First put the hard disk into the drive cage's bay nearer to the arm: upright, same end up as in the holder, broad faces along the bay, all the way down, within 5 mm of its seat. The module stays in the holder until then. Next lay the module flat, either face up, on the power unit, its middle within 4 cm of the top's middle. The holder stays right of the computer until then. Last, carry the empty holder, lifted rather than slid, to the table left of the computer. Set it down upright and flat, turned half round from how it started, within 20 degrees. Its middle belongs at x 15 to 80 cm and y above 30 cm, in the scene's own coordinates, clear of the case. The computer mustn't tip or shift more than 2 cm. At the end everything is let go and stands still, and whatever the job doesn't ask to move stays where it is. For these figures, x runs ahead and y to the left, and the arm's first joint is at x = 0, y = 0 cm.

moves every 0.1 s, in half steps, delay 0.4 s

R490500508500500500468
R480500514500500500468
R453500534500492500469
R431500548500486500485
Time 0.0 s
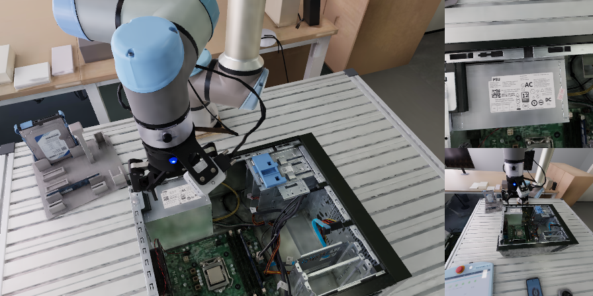C549 R482628334502600503597497523087

R402502570500464500500
R389502579498448500500
R379504587498428500500
R377504587498422500500
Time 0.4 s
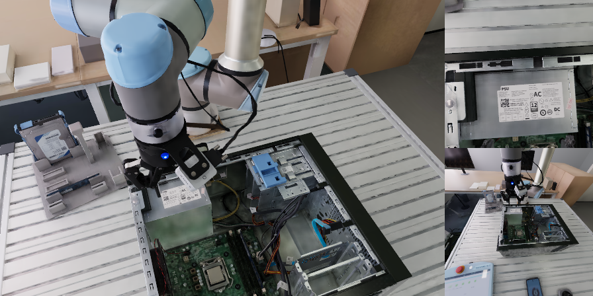C549 R477628337502600503597497525055

R377506587498418500500
R377506587498418500500
R379508587498418500500
R377508587498416500500
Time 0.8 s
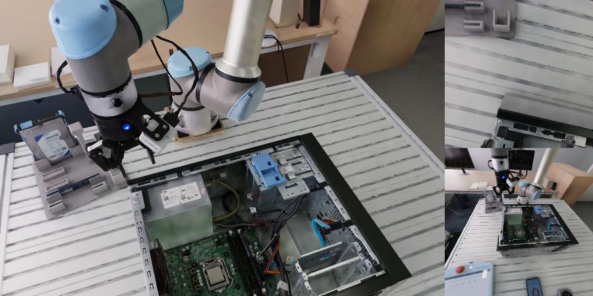C549 R457629351501600503583497556055

R379510587498416500500
R378512585498416500500
R380514585498418500500
R377516587498418500500
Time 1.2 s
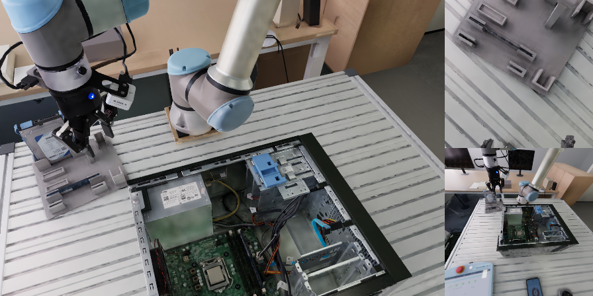C549 R435630367500600502544498590055

R380516585498424500500
R378516585498430500500
R393514574498452500500
R407512567500470500500
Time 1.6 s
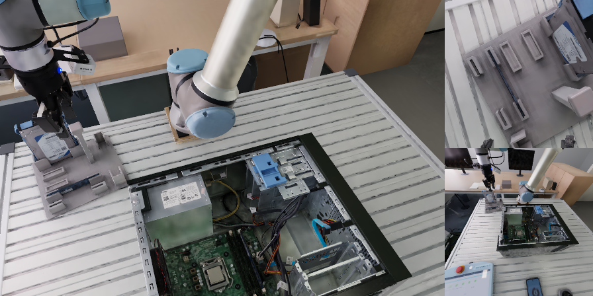C549 R413632382500600501492499600055

R439508543500488500500
R456506529500494500500
R481502512
R490502506
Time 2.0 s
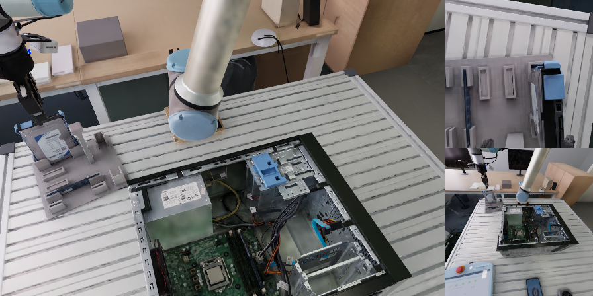C549 R392635397500600500455500589055

hold
hold
hold
R499506494
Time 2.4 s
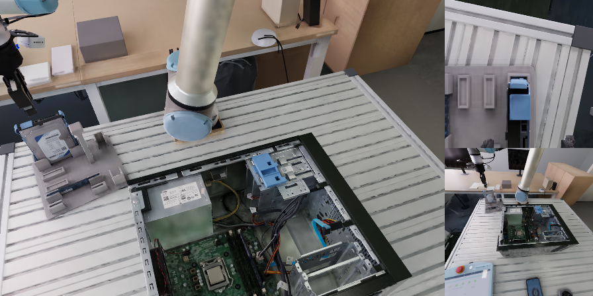C549 R385636402500600500451500587055

R500514490
R502536484
R502552484500502500500
R501556488
R501548494
R500536500
R502528500
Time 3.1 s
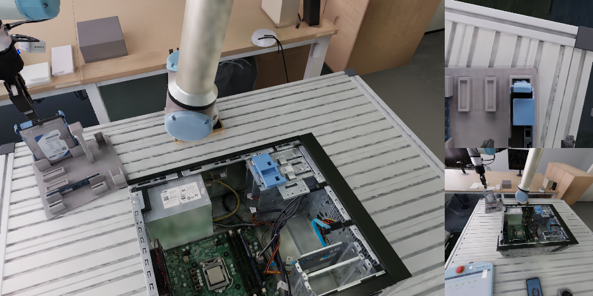C549 R385640400500600500451500587055

R500514500
R500506500
hold
hold
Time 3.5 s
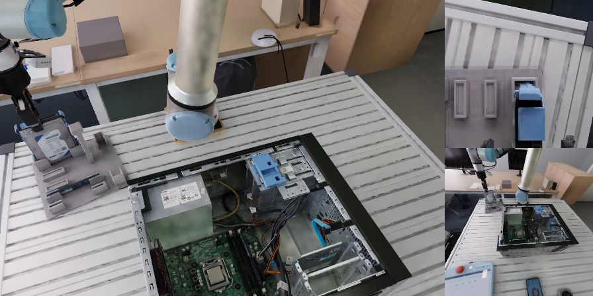C549 R385648399500600500452500588055

hold
R500500500500500500460
R500500500500500500460
R500500500500500500460
R500500500500500500460
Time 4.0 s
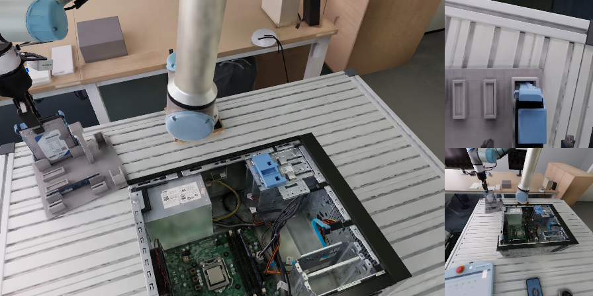C549 R385649399500600500452500588055

R500500500500500500474
R500500500500500500474
R500488500500500500474
R500476500
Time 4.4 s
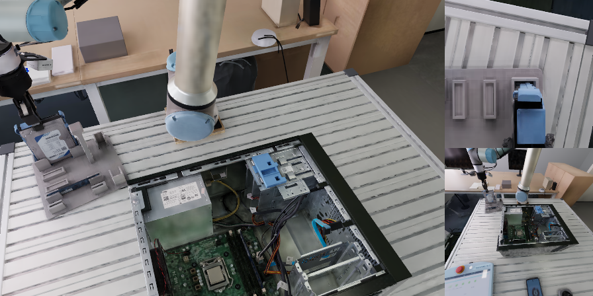C549 R385649399500600500452500588025

R500452500
R500438500
R500404500
R500380500
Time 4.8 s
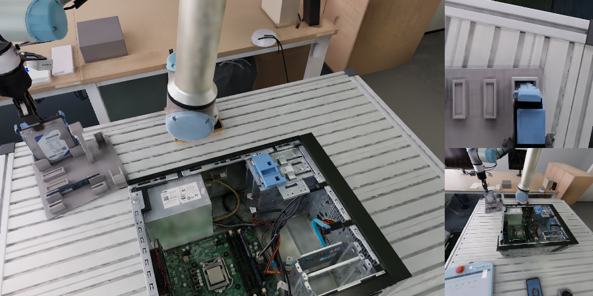C549 R385648399500600500452500588025

R500354498
R502346499
R522350485
R542358471
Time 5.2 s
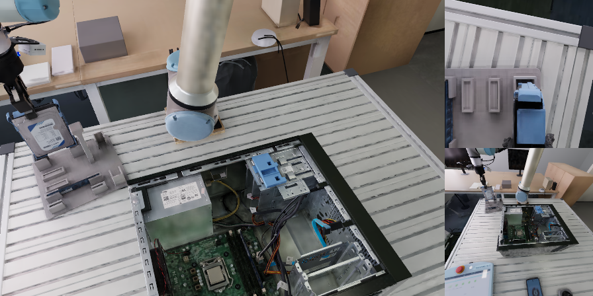C549 R385636399500600500452500588025

R579392444500502500490
R600416431500504500490
R622456417500506500490
R627472414
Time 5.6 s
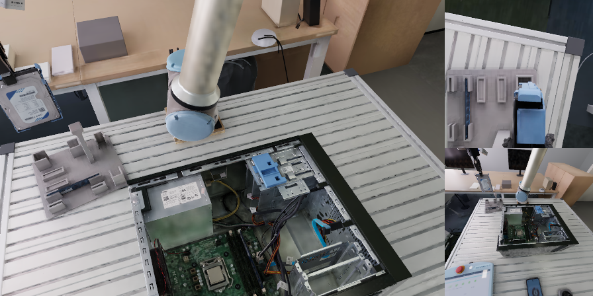C549 R387609398500600500452500588025

R629492411500506500490
R631496411
R631500411500508500490
R631500411
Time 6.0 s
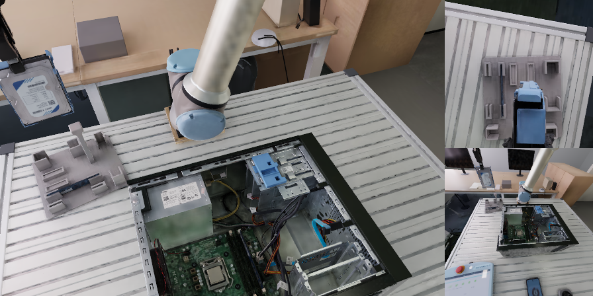C549 R405596385500600500454500589025

R629500411500506500490
R629500411500506500490
R629498411500506500490
R629498411500506500490
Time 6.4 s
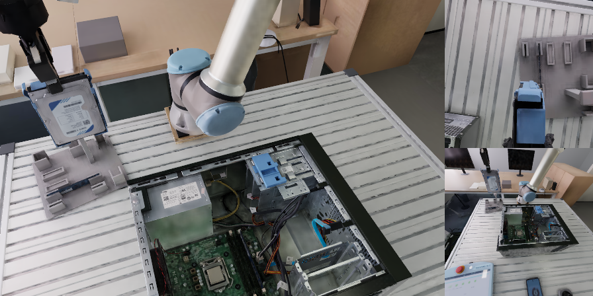C549 R428595369500600500457500591025

R629498411498506500490
R627500410498506500490
R629500411498506500490
R630498409500506500490
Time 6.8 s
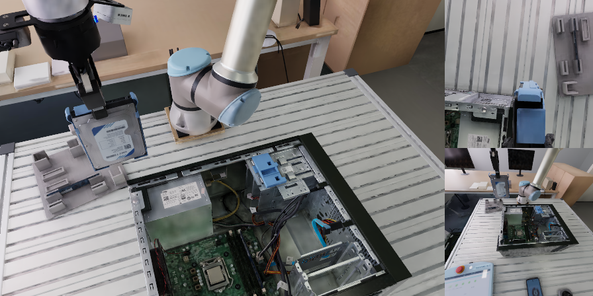C549 R452595353501600500461500592025

R630498409500506500490
R630498409500506500490
R631500413
R633500414500506500490
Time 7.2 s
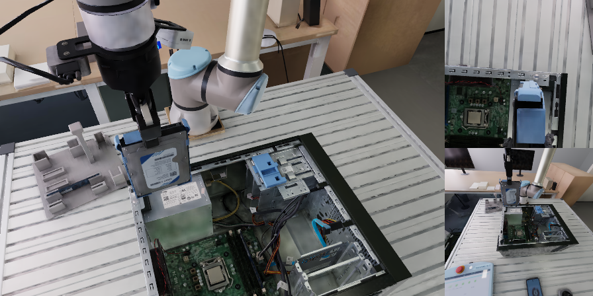C549 R475595337501600499464501593025

R635500422
R640500428
R647500452
R653500468500502500490
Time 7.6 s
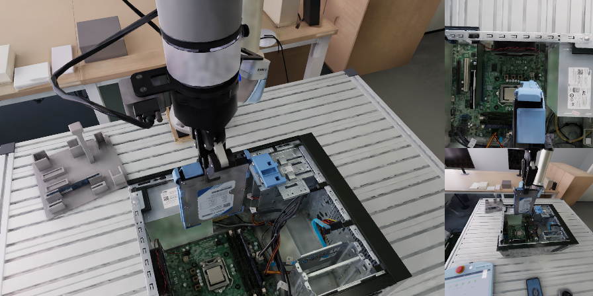C549 R499595321501600499468501595025

R642506498
R631512512
R590540519
R563562511
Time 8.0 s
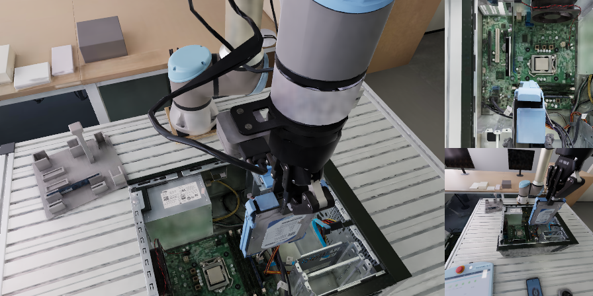C549 R524595309501600499469501595025

R523566505
R512550503
R500524500
R500510500
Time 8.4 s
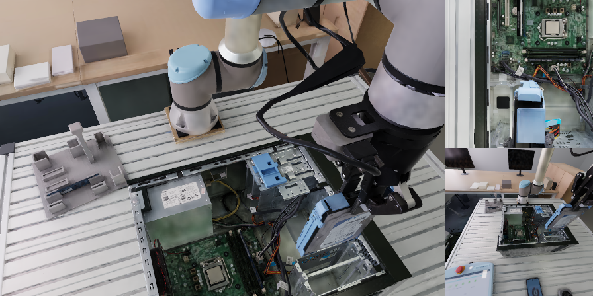C549 R545599310501600499470501595025

hold
hold
R500508498497500497490
R501514494493500494490
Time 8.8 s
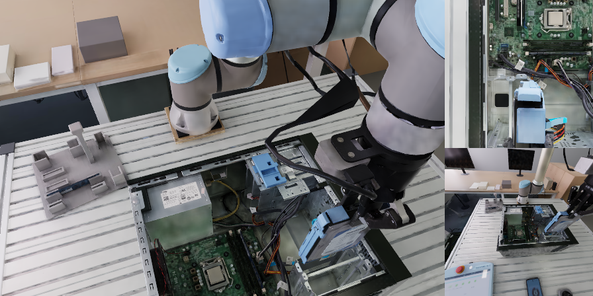C549 R548607311501600500470501595025

R501520496493498496490
R500520498
R500524500
R500524500
R500528500
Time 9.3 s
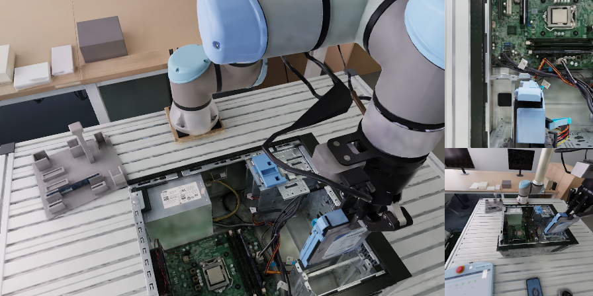C549 R548609310503600497470504595025

R500534500
R500552500
R500568500
R500578500
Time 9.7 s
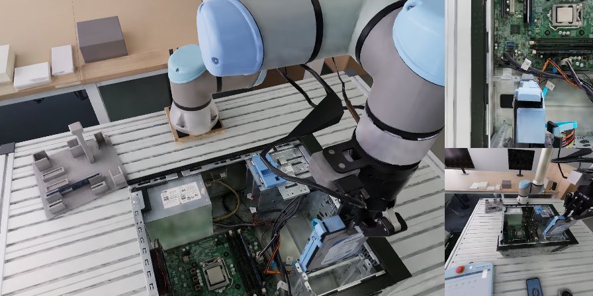C549 R548613310503600496469505595025

R500578500
R500578500
R500578500
R500570500
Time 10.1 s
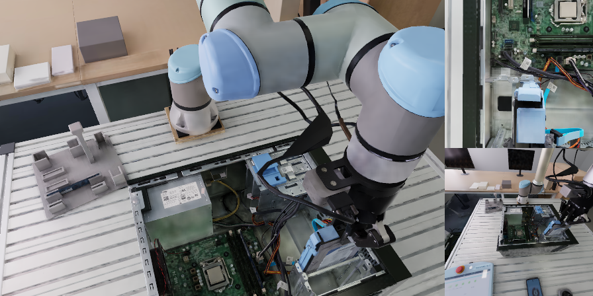C549 R548623310503600496469505595025

R500562500
R500546500
R500534500
R500516500
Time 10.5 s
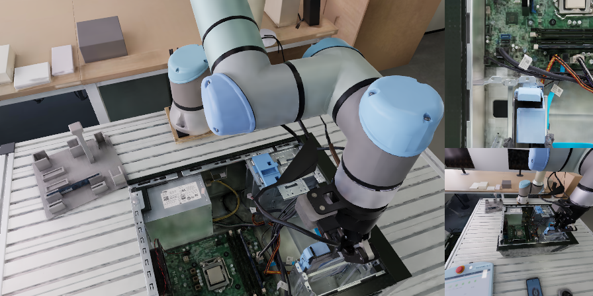C549 R548637310503600496469505595025

R500506500
hold
hold
R500494500500500498514
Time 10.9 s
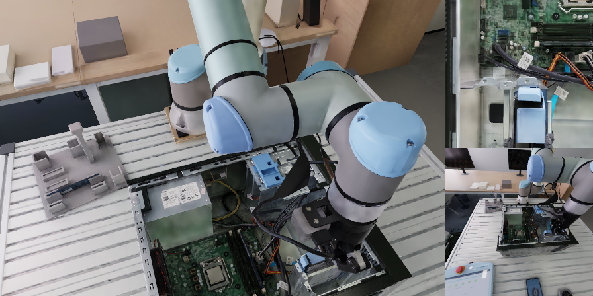C549 R548645310503600496469505595025

R500490500500500498511
R500466500500500500511
R500446500500500500506
R487422505
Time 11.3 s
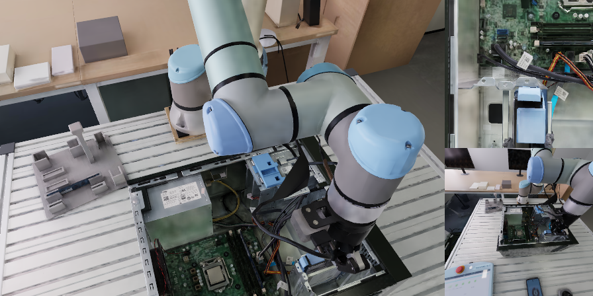C549 R548645310503600496469505595025

R475416513
R434428530
R404448543
R372476557500498502500
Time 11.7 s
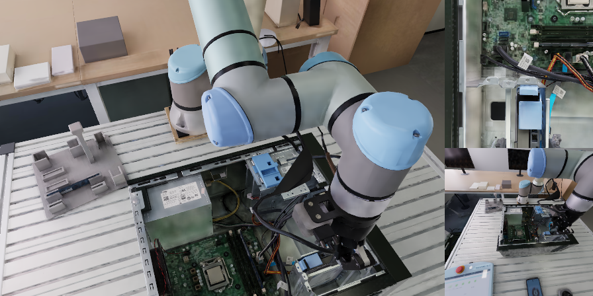C549 R548639310503600496469504595036

R365490559500496502500
R358502562501494502500
R358500562502492500500
R360502562502492500500
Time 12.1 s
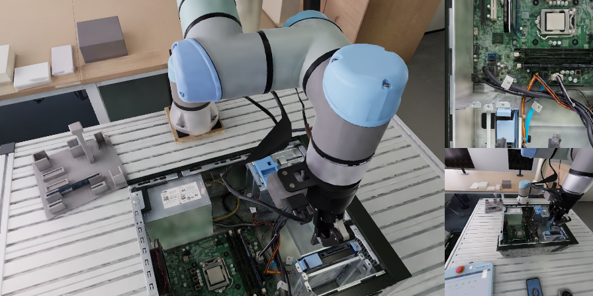C549 R535628315503600496469505595036

R360502562502492500500
R360502562502494500500
R360502562502494500500
R360502562500494502500
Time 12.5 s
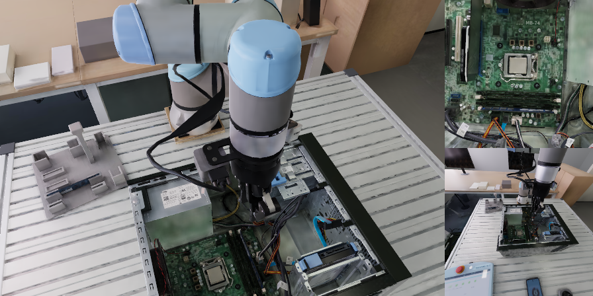C549 R510627326502600497466504594036

R360502562500492502500
R360502562501492502500
R360502562502492500500
R362504563502494500500
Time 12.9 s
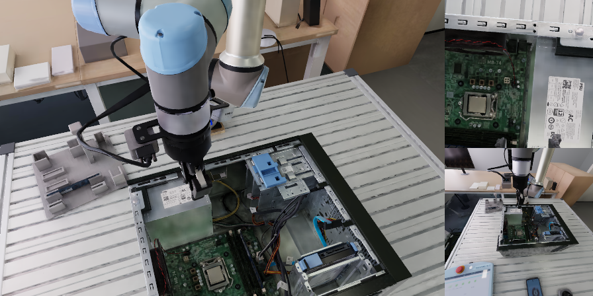C549 R485628337502600498462503592036

R360502564502494500500
R362504563502494500500
R360502562502492500500
R360506562501492502500
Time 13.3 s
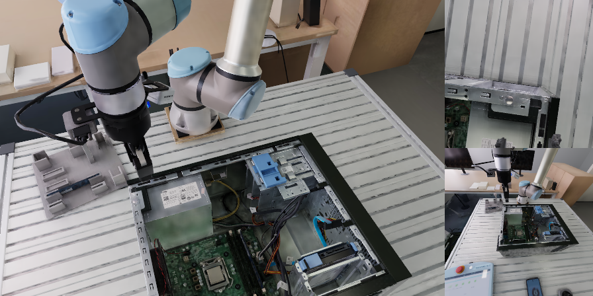C549 R459628348501600499457502590036

R358506562501494502500
R367528560
R372546555
R402588543
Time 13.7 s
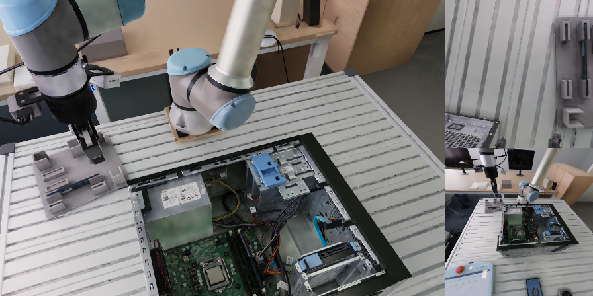C549 R434628359501600500453501589036

R427612532
R465622517
R484612509
R500580502
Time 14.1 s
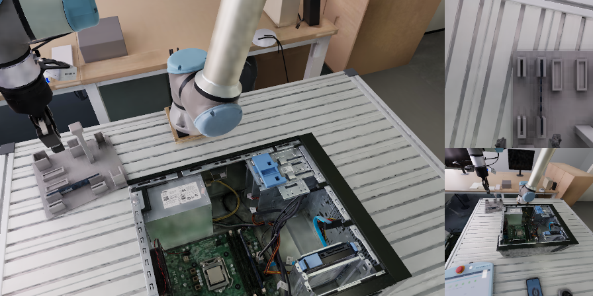C549 R410634370500600500452500588036

R501556502
R500522500
R500512500
hold
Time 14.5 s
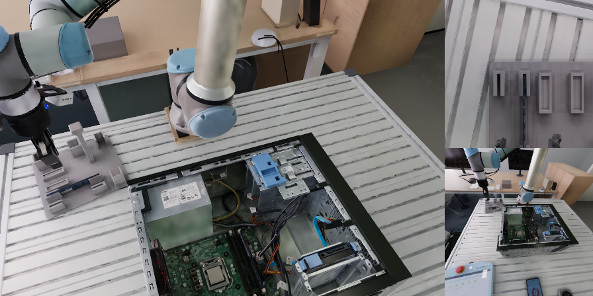C549 R403654373500600500452500588036

hold
hold
hold
R502512500
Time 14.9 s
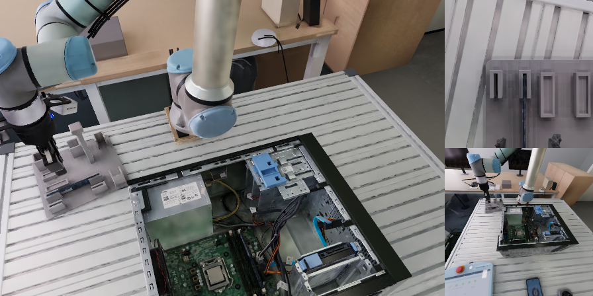C549 R403659373500600500452500588036

R503526503
R503558503
R501582502
R502586500
R502574500
R502550500
R502538500
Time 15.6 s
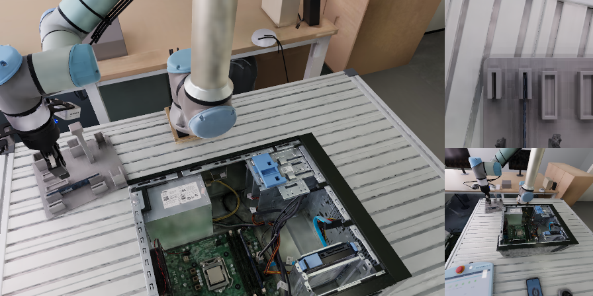C549 R403665373500600500452500588036

R500518500
R500508500
hold
hold
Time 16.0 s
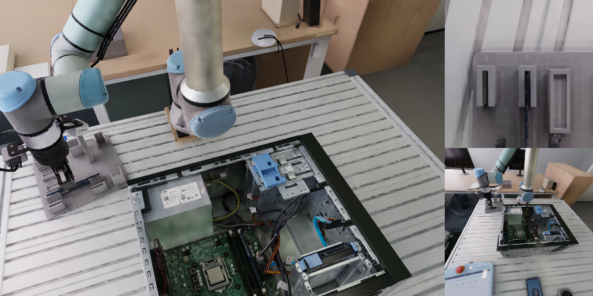C549 R403678373500600500452500588036

hold
R500500500500498500464
R500500500500498500464
R500500500500498500464
R500500500500500500480
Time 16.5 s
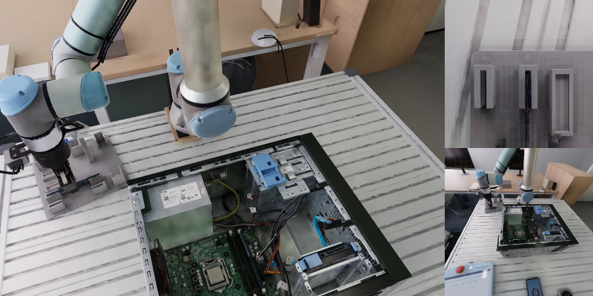C549 R403679373500600500452500588036

hold
hold
hold
R500488500
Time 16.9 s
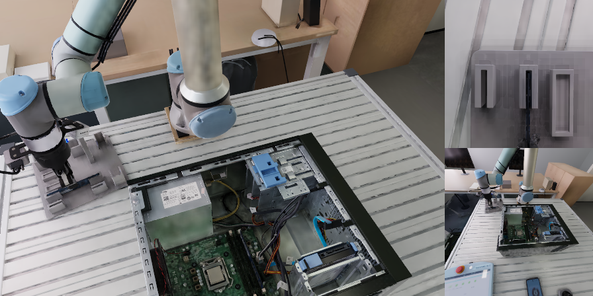C549 R404679373500600500451500587003

R500476500
R500448500
R500430500
R498406500
R498396500
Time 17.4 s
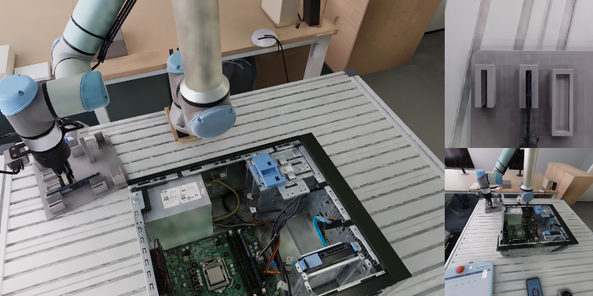C549 R404678373500600500451500587002

R498416500
R500442500
R500478500
R500488500
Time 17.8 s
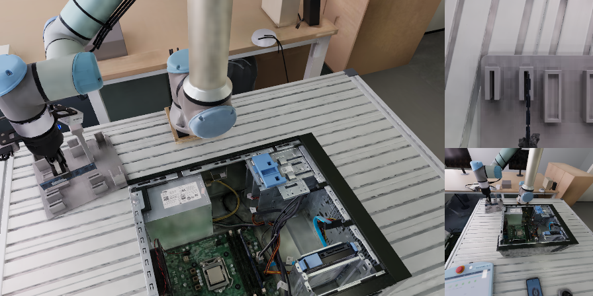C549 R404665373500600500451500587002

hold
hold
R500486500
R500474500
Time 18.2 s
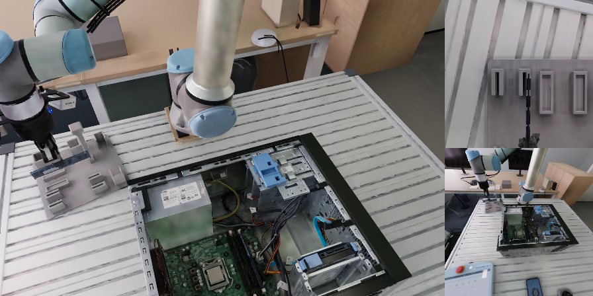C549 R403656373500600500451500587002

R502436499
R507410497
R531382489507504504497
R554380482515506508497
R592404468526508512497
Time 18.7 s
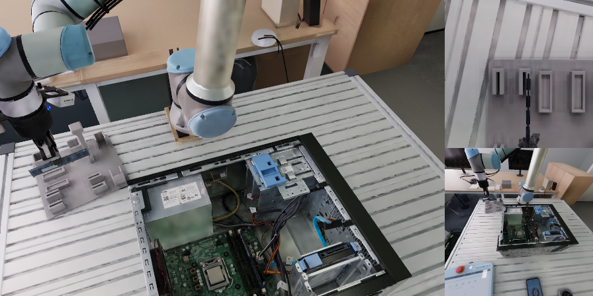C549 R404652373500600500451500587002

R614434461530510513497
R638474452534510514497
R643490449532512514497
R646504448532510514497
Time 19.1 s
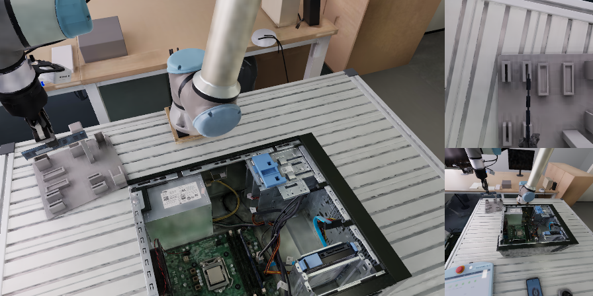C549 R410633371498600506453493588002

R646504448531512515497
R645504449533510516497
R648504448533512516498
R643508449530510513498
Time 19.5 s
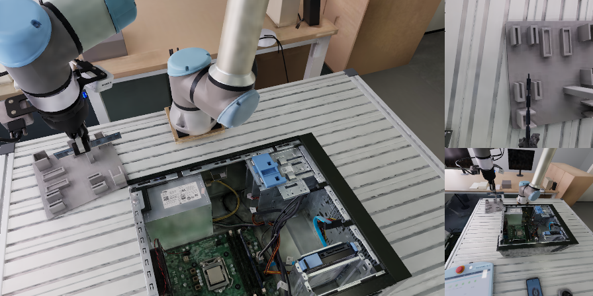C549 R434627362490596526461472588002

R639512450526510510498
R608536461515504506498
R579556471507502504498
R538562486
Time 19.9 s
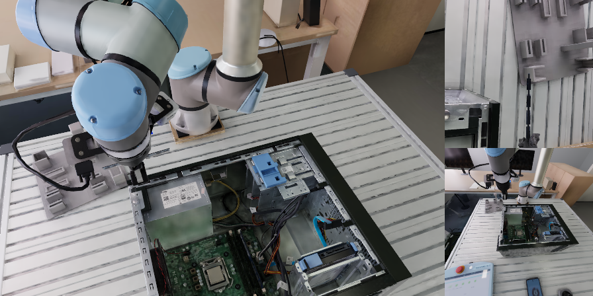C549 R461628353484587546470452582002

R520552494
R504536499
R502530500
R500516500
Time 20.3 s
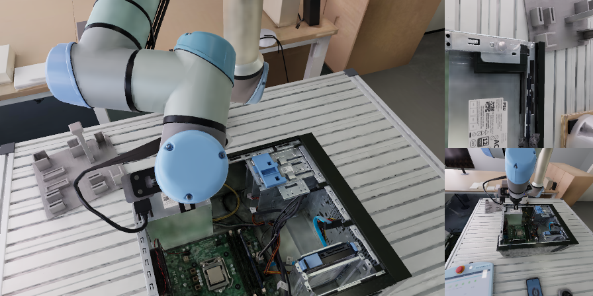C549 R479634346482582554475443578002

R500508500
hold
hold
hold
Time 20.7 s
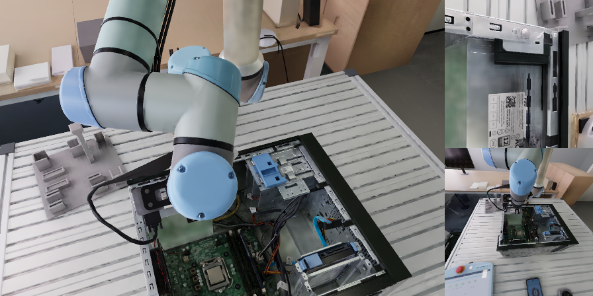C549 R480641346482582554475443578002

hold
R501494496502500500516
R504488493500500500516
R506478485500500500516
R506474483
R501458478
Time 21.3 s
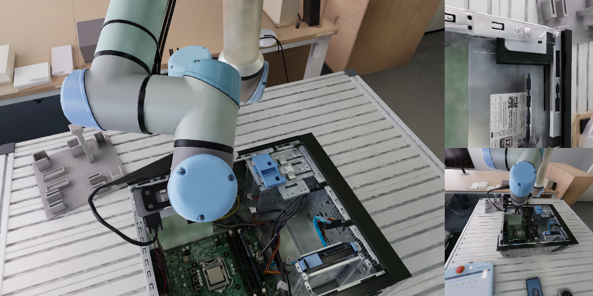C549 R480641346482582554475443578002

R497448479500504500500
R468454505496512501500
R441470534491520502500
R406488571482540508500
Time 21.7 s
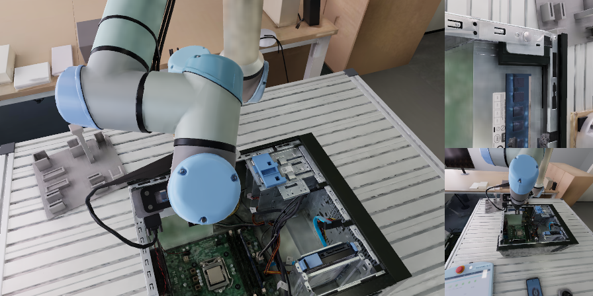C549 R481637343482582554475443578018

R390492583473556512500
R379496597466572515500
R379496597464574514500
R377498599464576512500
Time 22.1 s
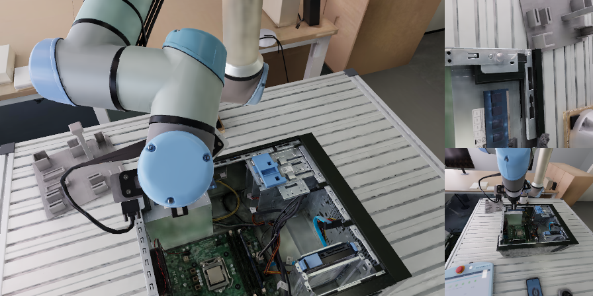C549 R474630345486584553482445582018

R375498598464576514500
R375500598466576515500
R377504597466576515500
R377518597466574513500
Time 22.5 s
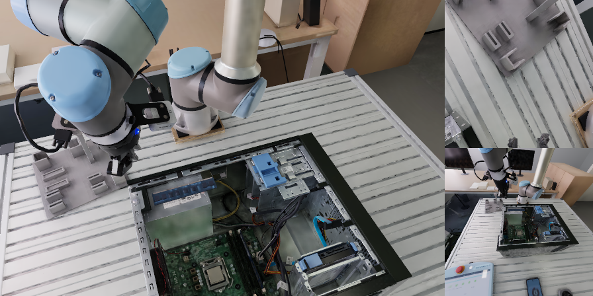C549 R453630362499592538524463590018

R377530595466572513500
R392538586475552511500
R405540574482536508500
R437530551493514504500
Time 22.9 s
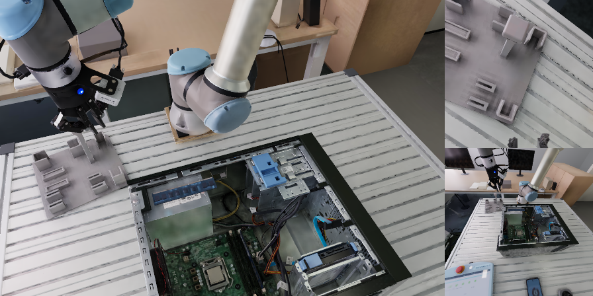C549 R430630380504599516566485573018

R457522535496508501500
R482510514
R492506506
hold
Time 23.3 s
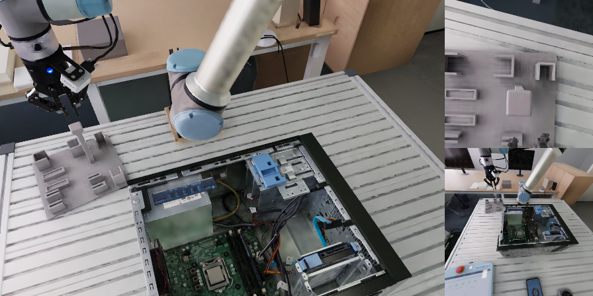C549 R411636395500600501586500550018

hold
hold
hold
R502512500500500500534
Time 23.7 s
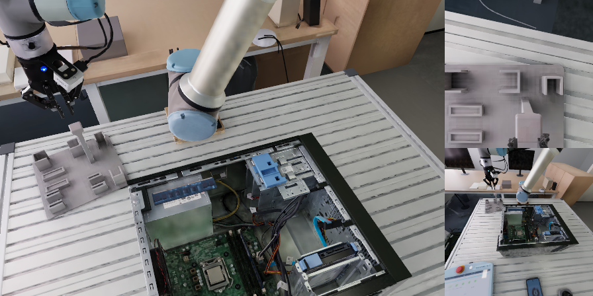C549 R407638398500600500587500549018

R501522502500500500534
R503552505500500500534
R501572504500500500521
R501576502500500500508
R500562500
R500544500
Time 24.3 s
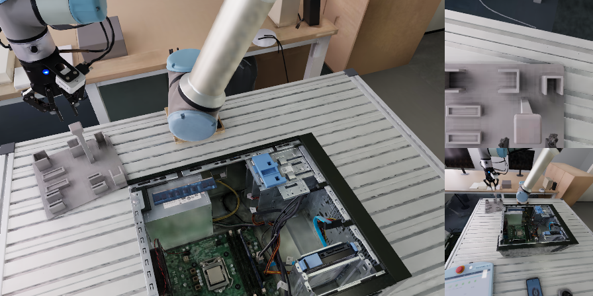C549 R408641398500600500587500549037

R500534500
R500516500
R500508500
hold
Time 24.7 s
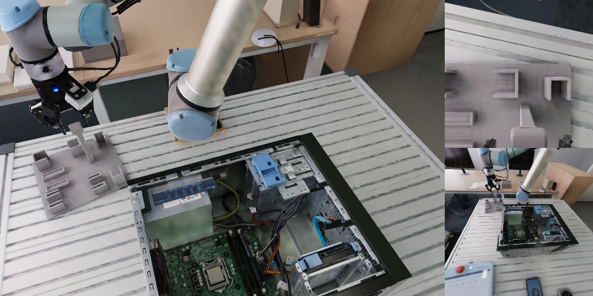C549 R408653398500600500587500549052

hold
hold
hold
R500500500500500500460
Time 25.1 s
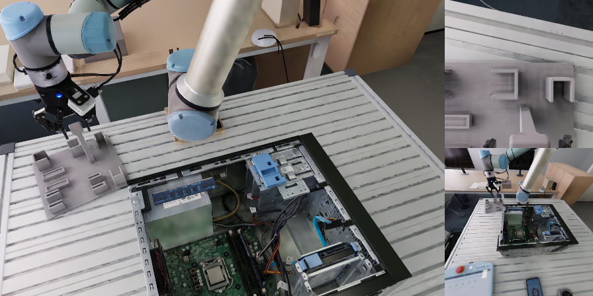C549 R408656398500600500587500549052

R500500500500500500460
R500500500500500500460
R500500500500500500464
R500500500500500500469
R500500500500500500469
R500488500500500500469
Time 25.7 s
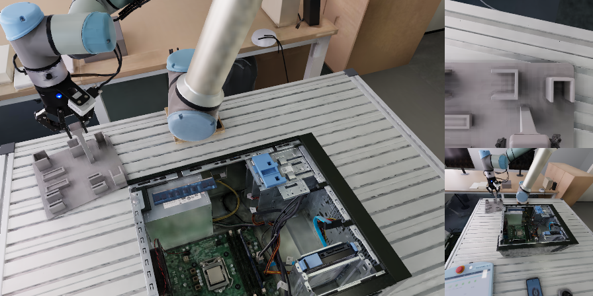C549 R408656398500600500587500549033

R500476500
R500444500
R498420501
R498380500
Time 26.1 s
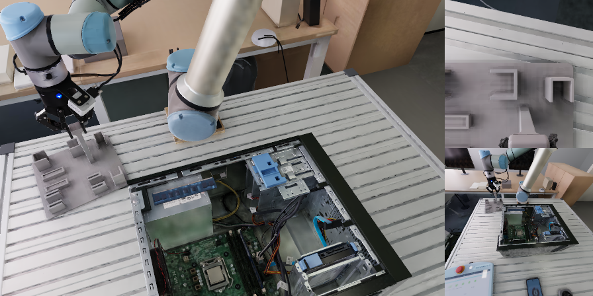C549 R408656398500600500587500549031

R498360500
R504340493
R511340486
R529346464500496500490
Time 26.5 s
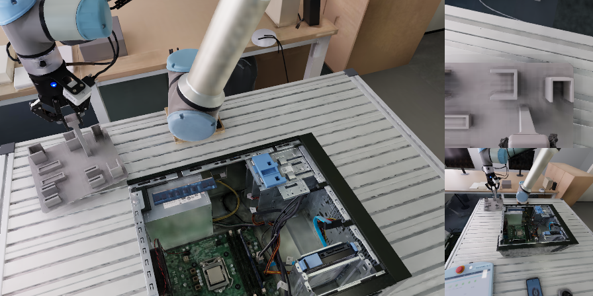C549 R408646398500600500587500549031

R543356448500492500490
R568388419500480500490
R582414404500470502490
R600458388500452500490
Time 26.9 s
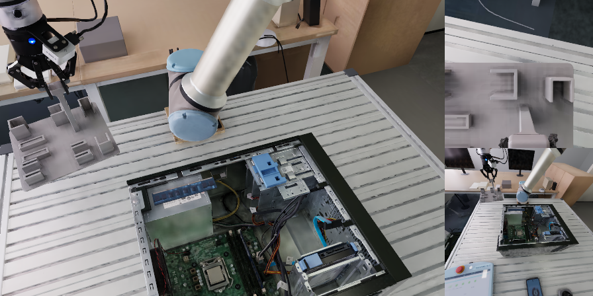C549 R409619396500600500587500549031

R605478385500442502490
R619498394502426500490
R627496404500420502490
R639498423500414500490
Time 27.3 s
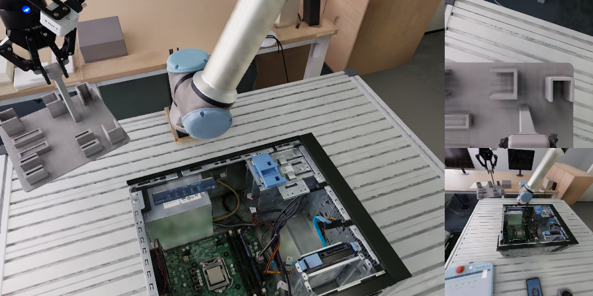C549 R422600382500600500580500561031

R647498433500416500490
R653498451500416500490
R655498462500416500490
R657496477498414500490
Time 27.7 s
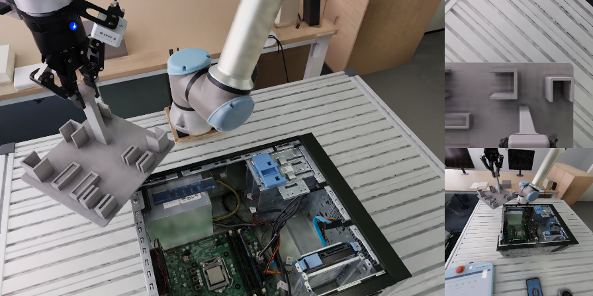C549 R443599363500600500545500589031

R660498484500414500490
R661496494500414502490
R661498498500416502490
R660496510498416500490
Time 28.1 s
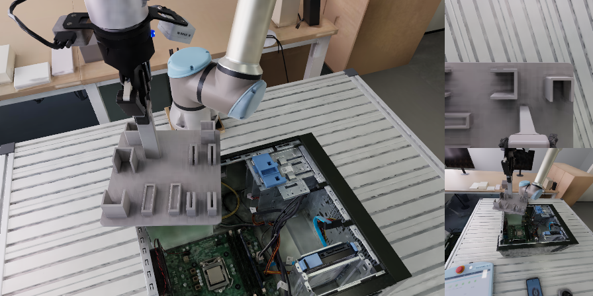C549 R471599355500600500494500600031

R658498516498416500490
R658498528500414500490
R656498534500414500490
R654498546500414500490
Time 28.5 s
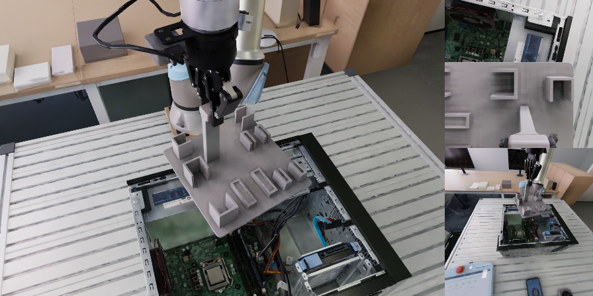C549 R500599354500600501444499583031

R652496552498416500490
R648498563498416500490
R644496568500416500490
R640500578500420500490
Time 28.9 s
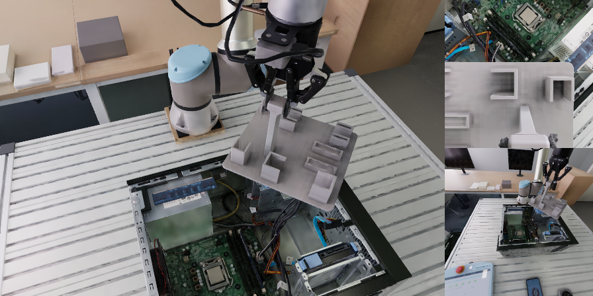C549 R528599359500600501409500542031

R640498580500426500490
R635516583500442500490
R636528579500452500490
R615566570500470500490
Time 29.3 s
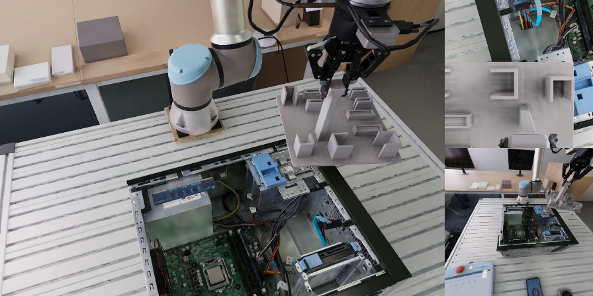C549 R555599371500600500400500491031

R599590558499480498490
R559628536500494500490
R536646521
R511658507
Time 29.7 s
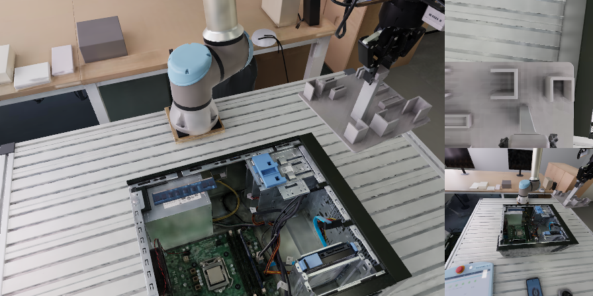C549 R579602385499600500410500456031

R503658503
R500638500
R500618500
R500580498
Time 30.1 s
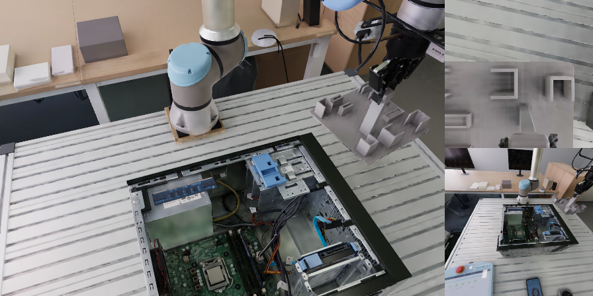C549 R590625391500600500413500451031

R500558498
R500532498
R500526498
R500512500
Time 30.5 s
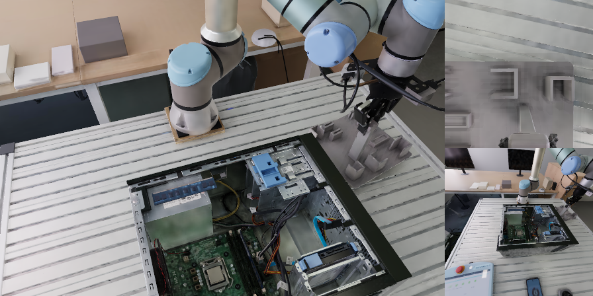C549 R590649392500600500413500451031

R500506498
hold
hold
R500496500500500500525
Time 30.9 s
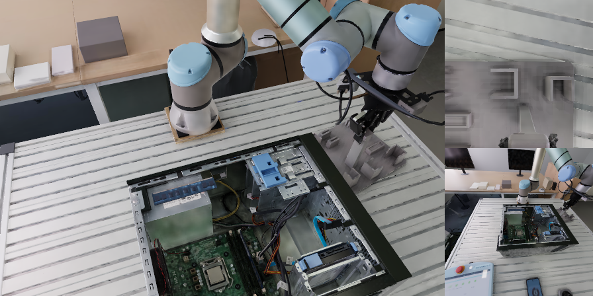C549 R590656392500600500413500451031

R500492500500500500525
R500472500500500500525
R500456498498500500519
R500428498499500498506
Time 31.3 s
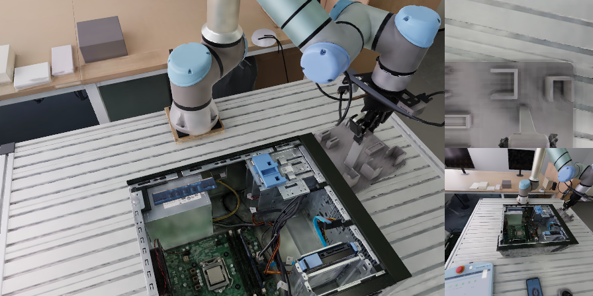C549 R591656392500600500413500451031

R500414498
R500422500
R500446500
R500476500
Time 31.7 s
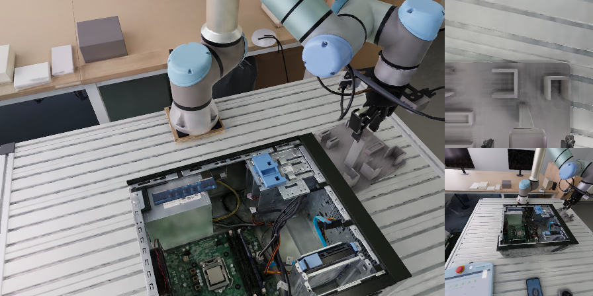C549 R590651392499600500413500451055

R500486498
hold
hold
hold
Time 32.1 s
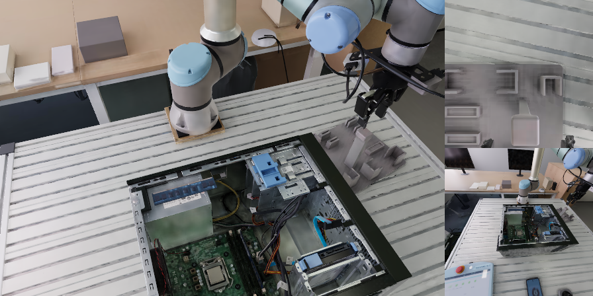C549 R590640392500600500413500451055

hold
hold
hold
hold
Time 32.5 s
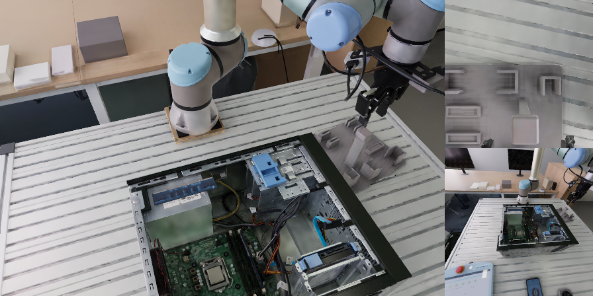C549 R590639392500600500413500451055

hold
hold
hold
hold
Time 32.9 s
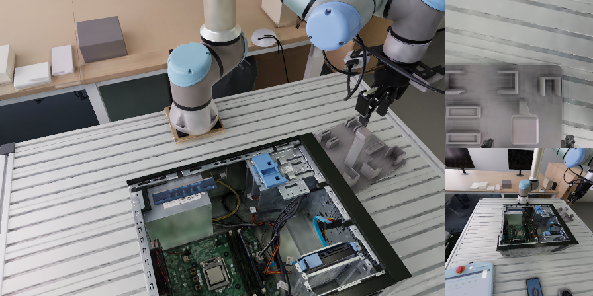C549 R590639392500600500413500451055

hold
hold
hold
hold
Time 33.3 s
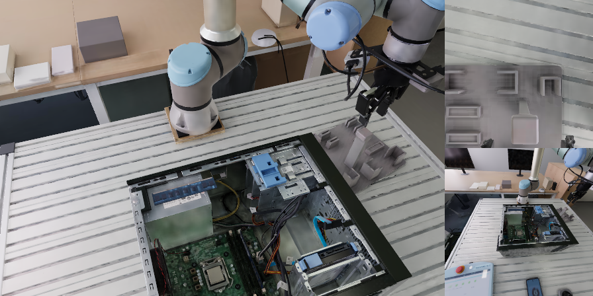C549 R590639392500600500413500451055

done
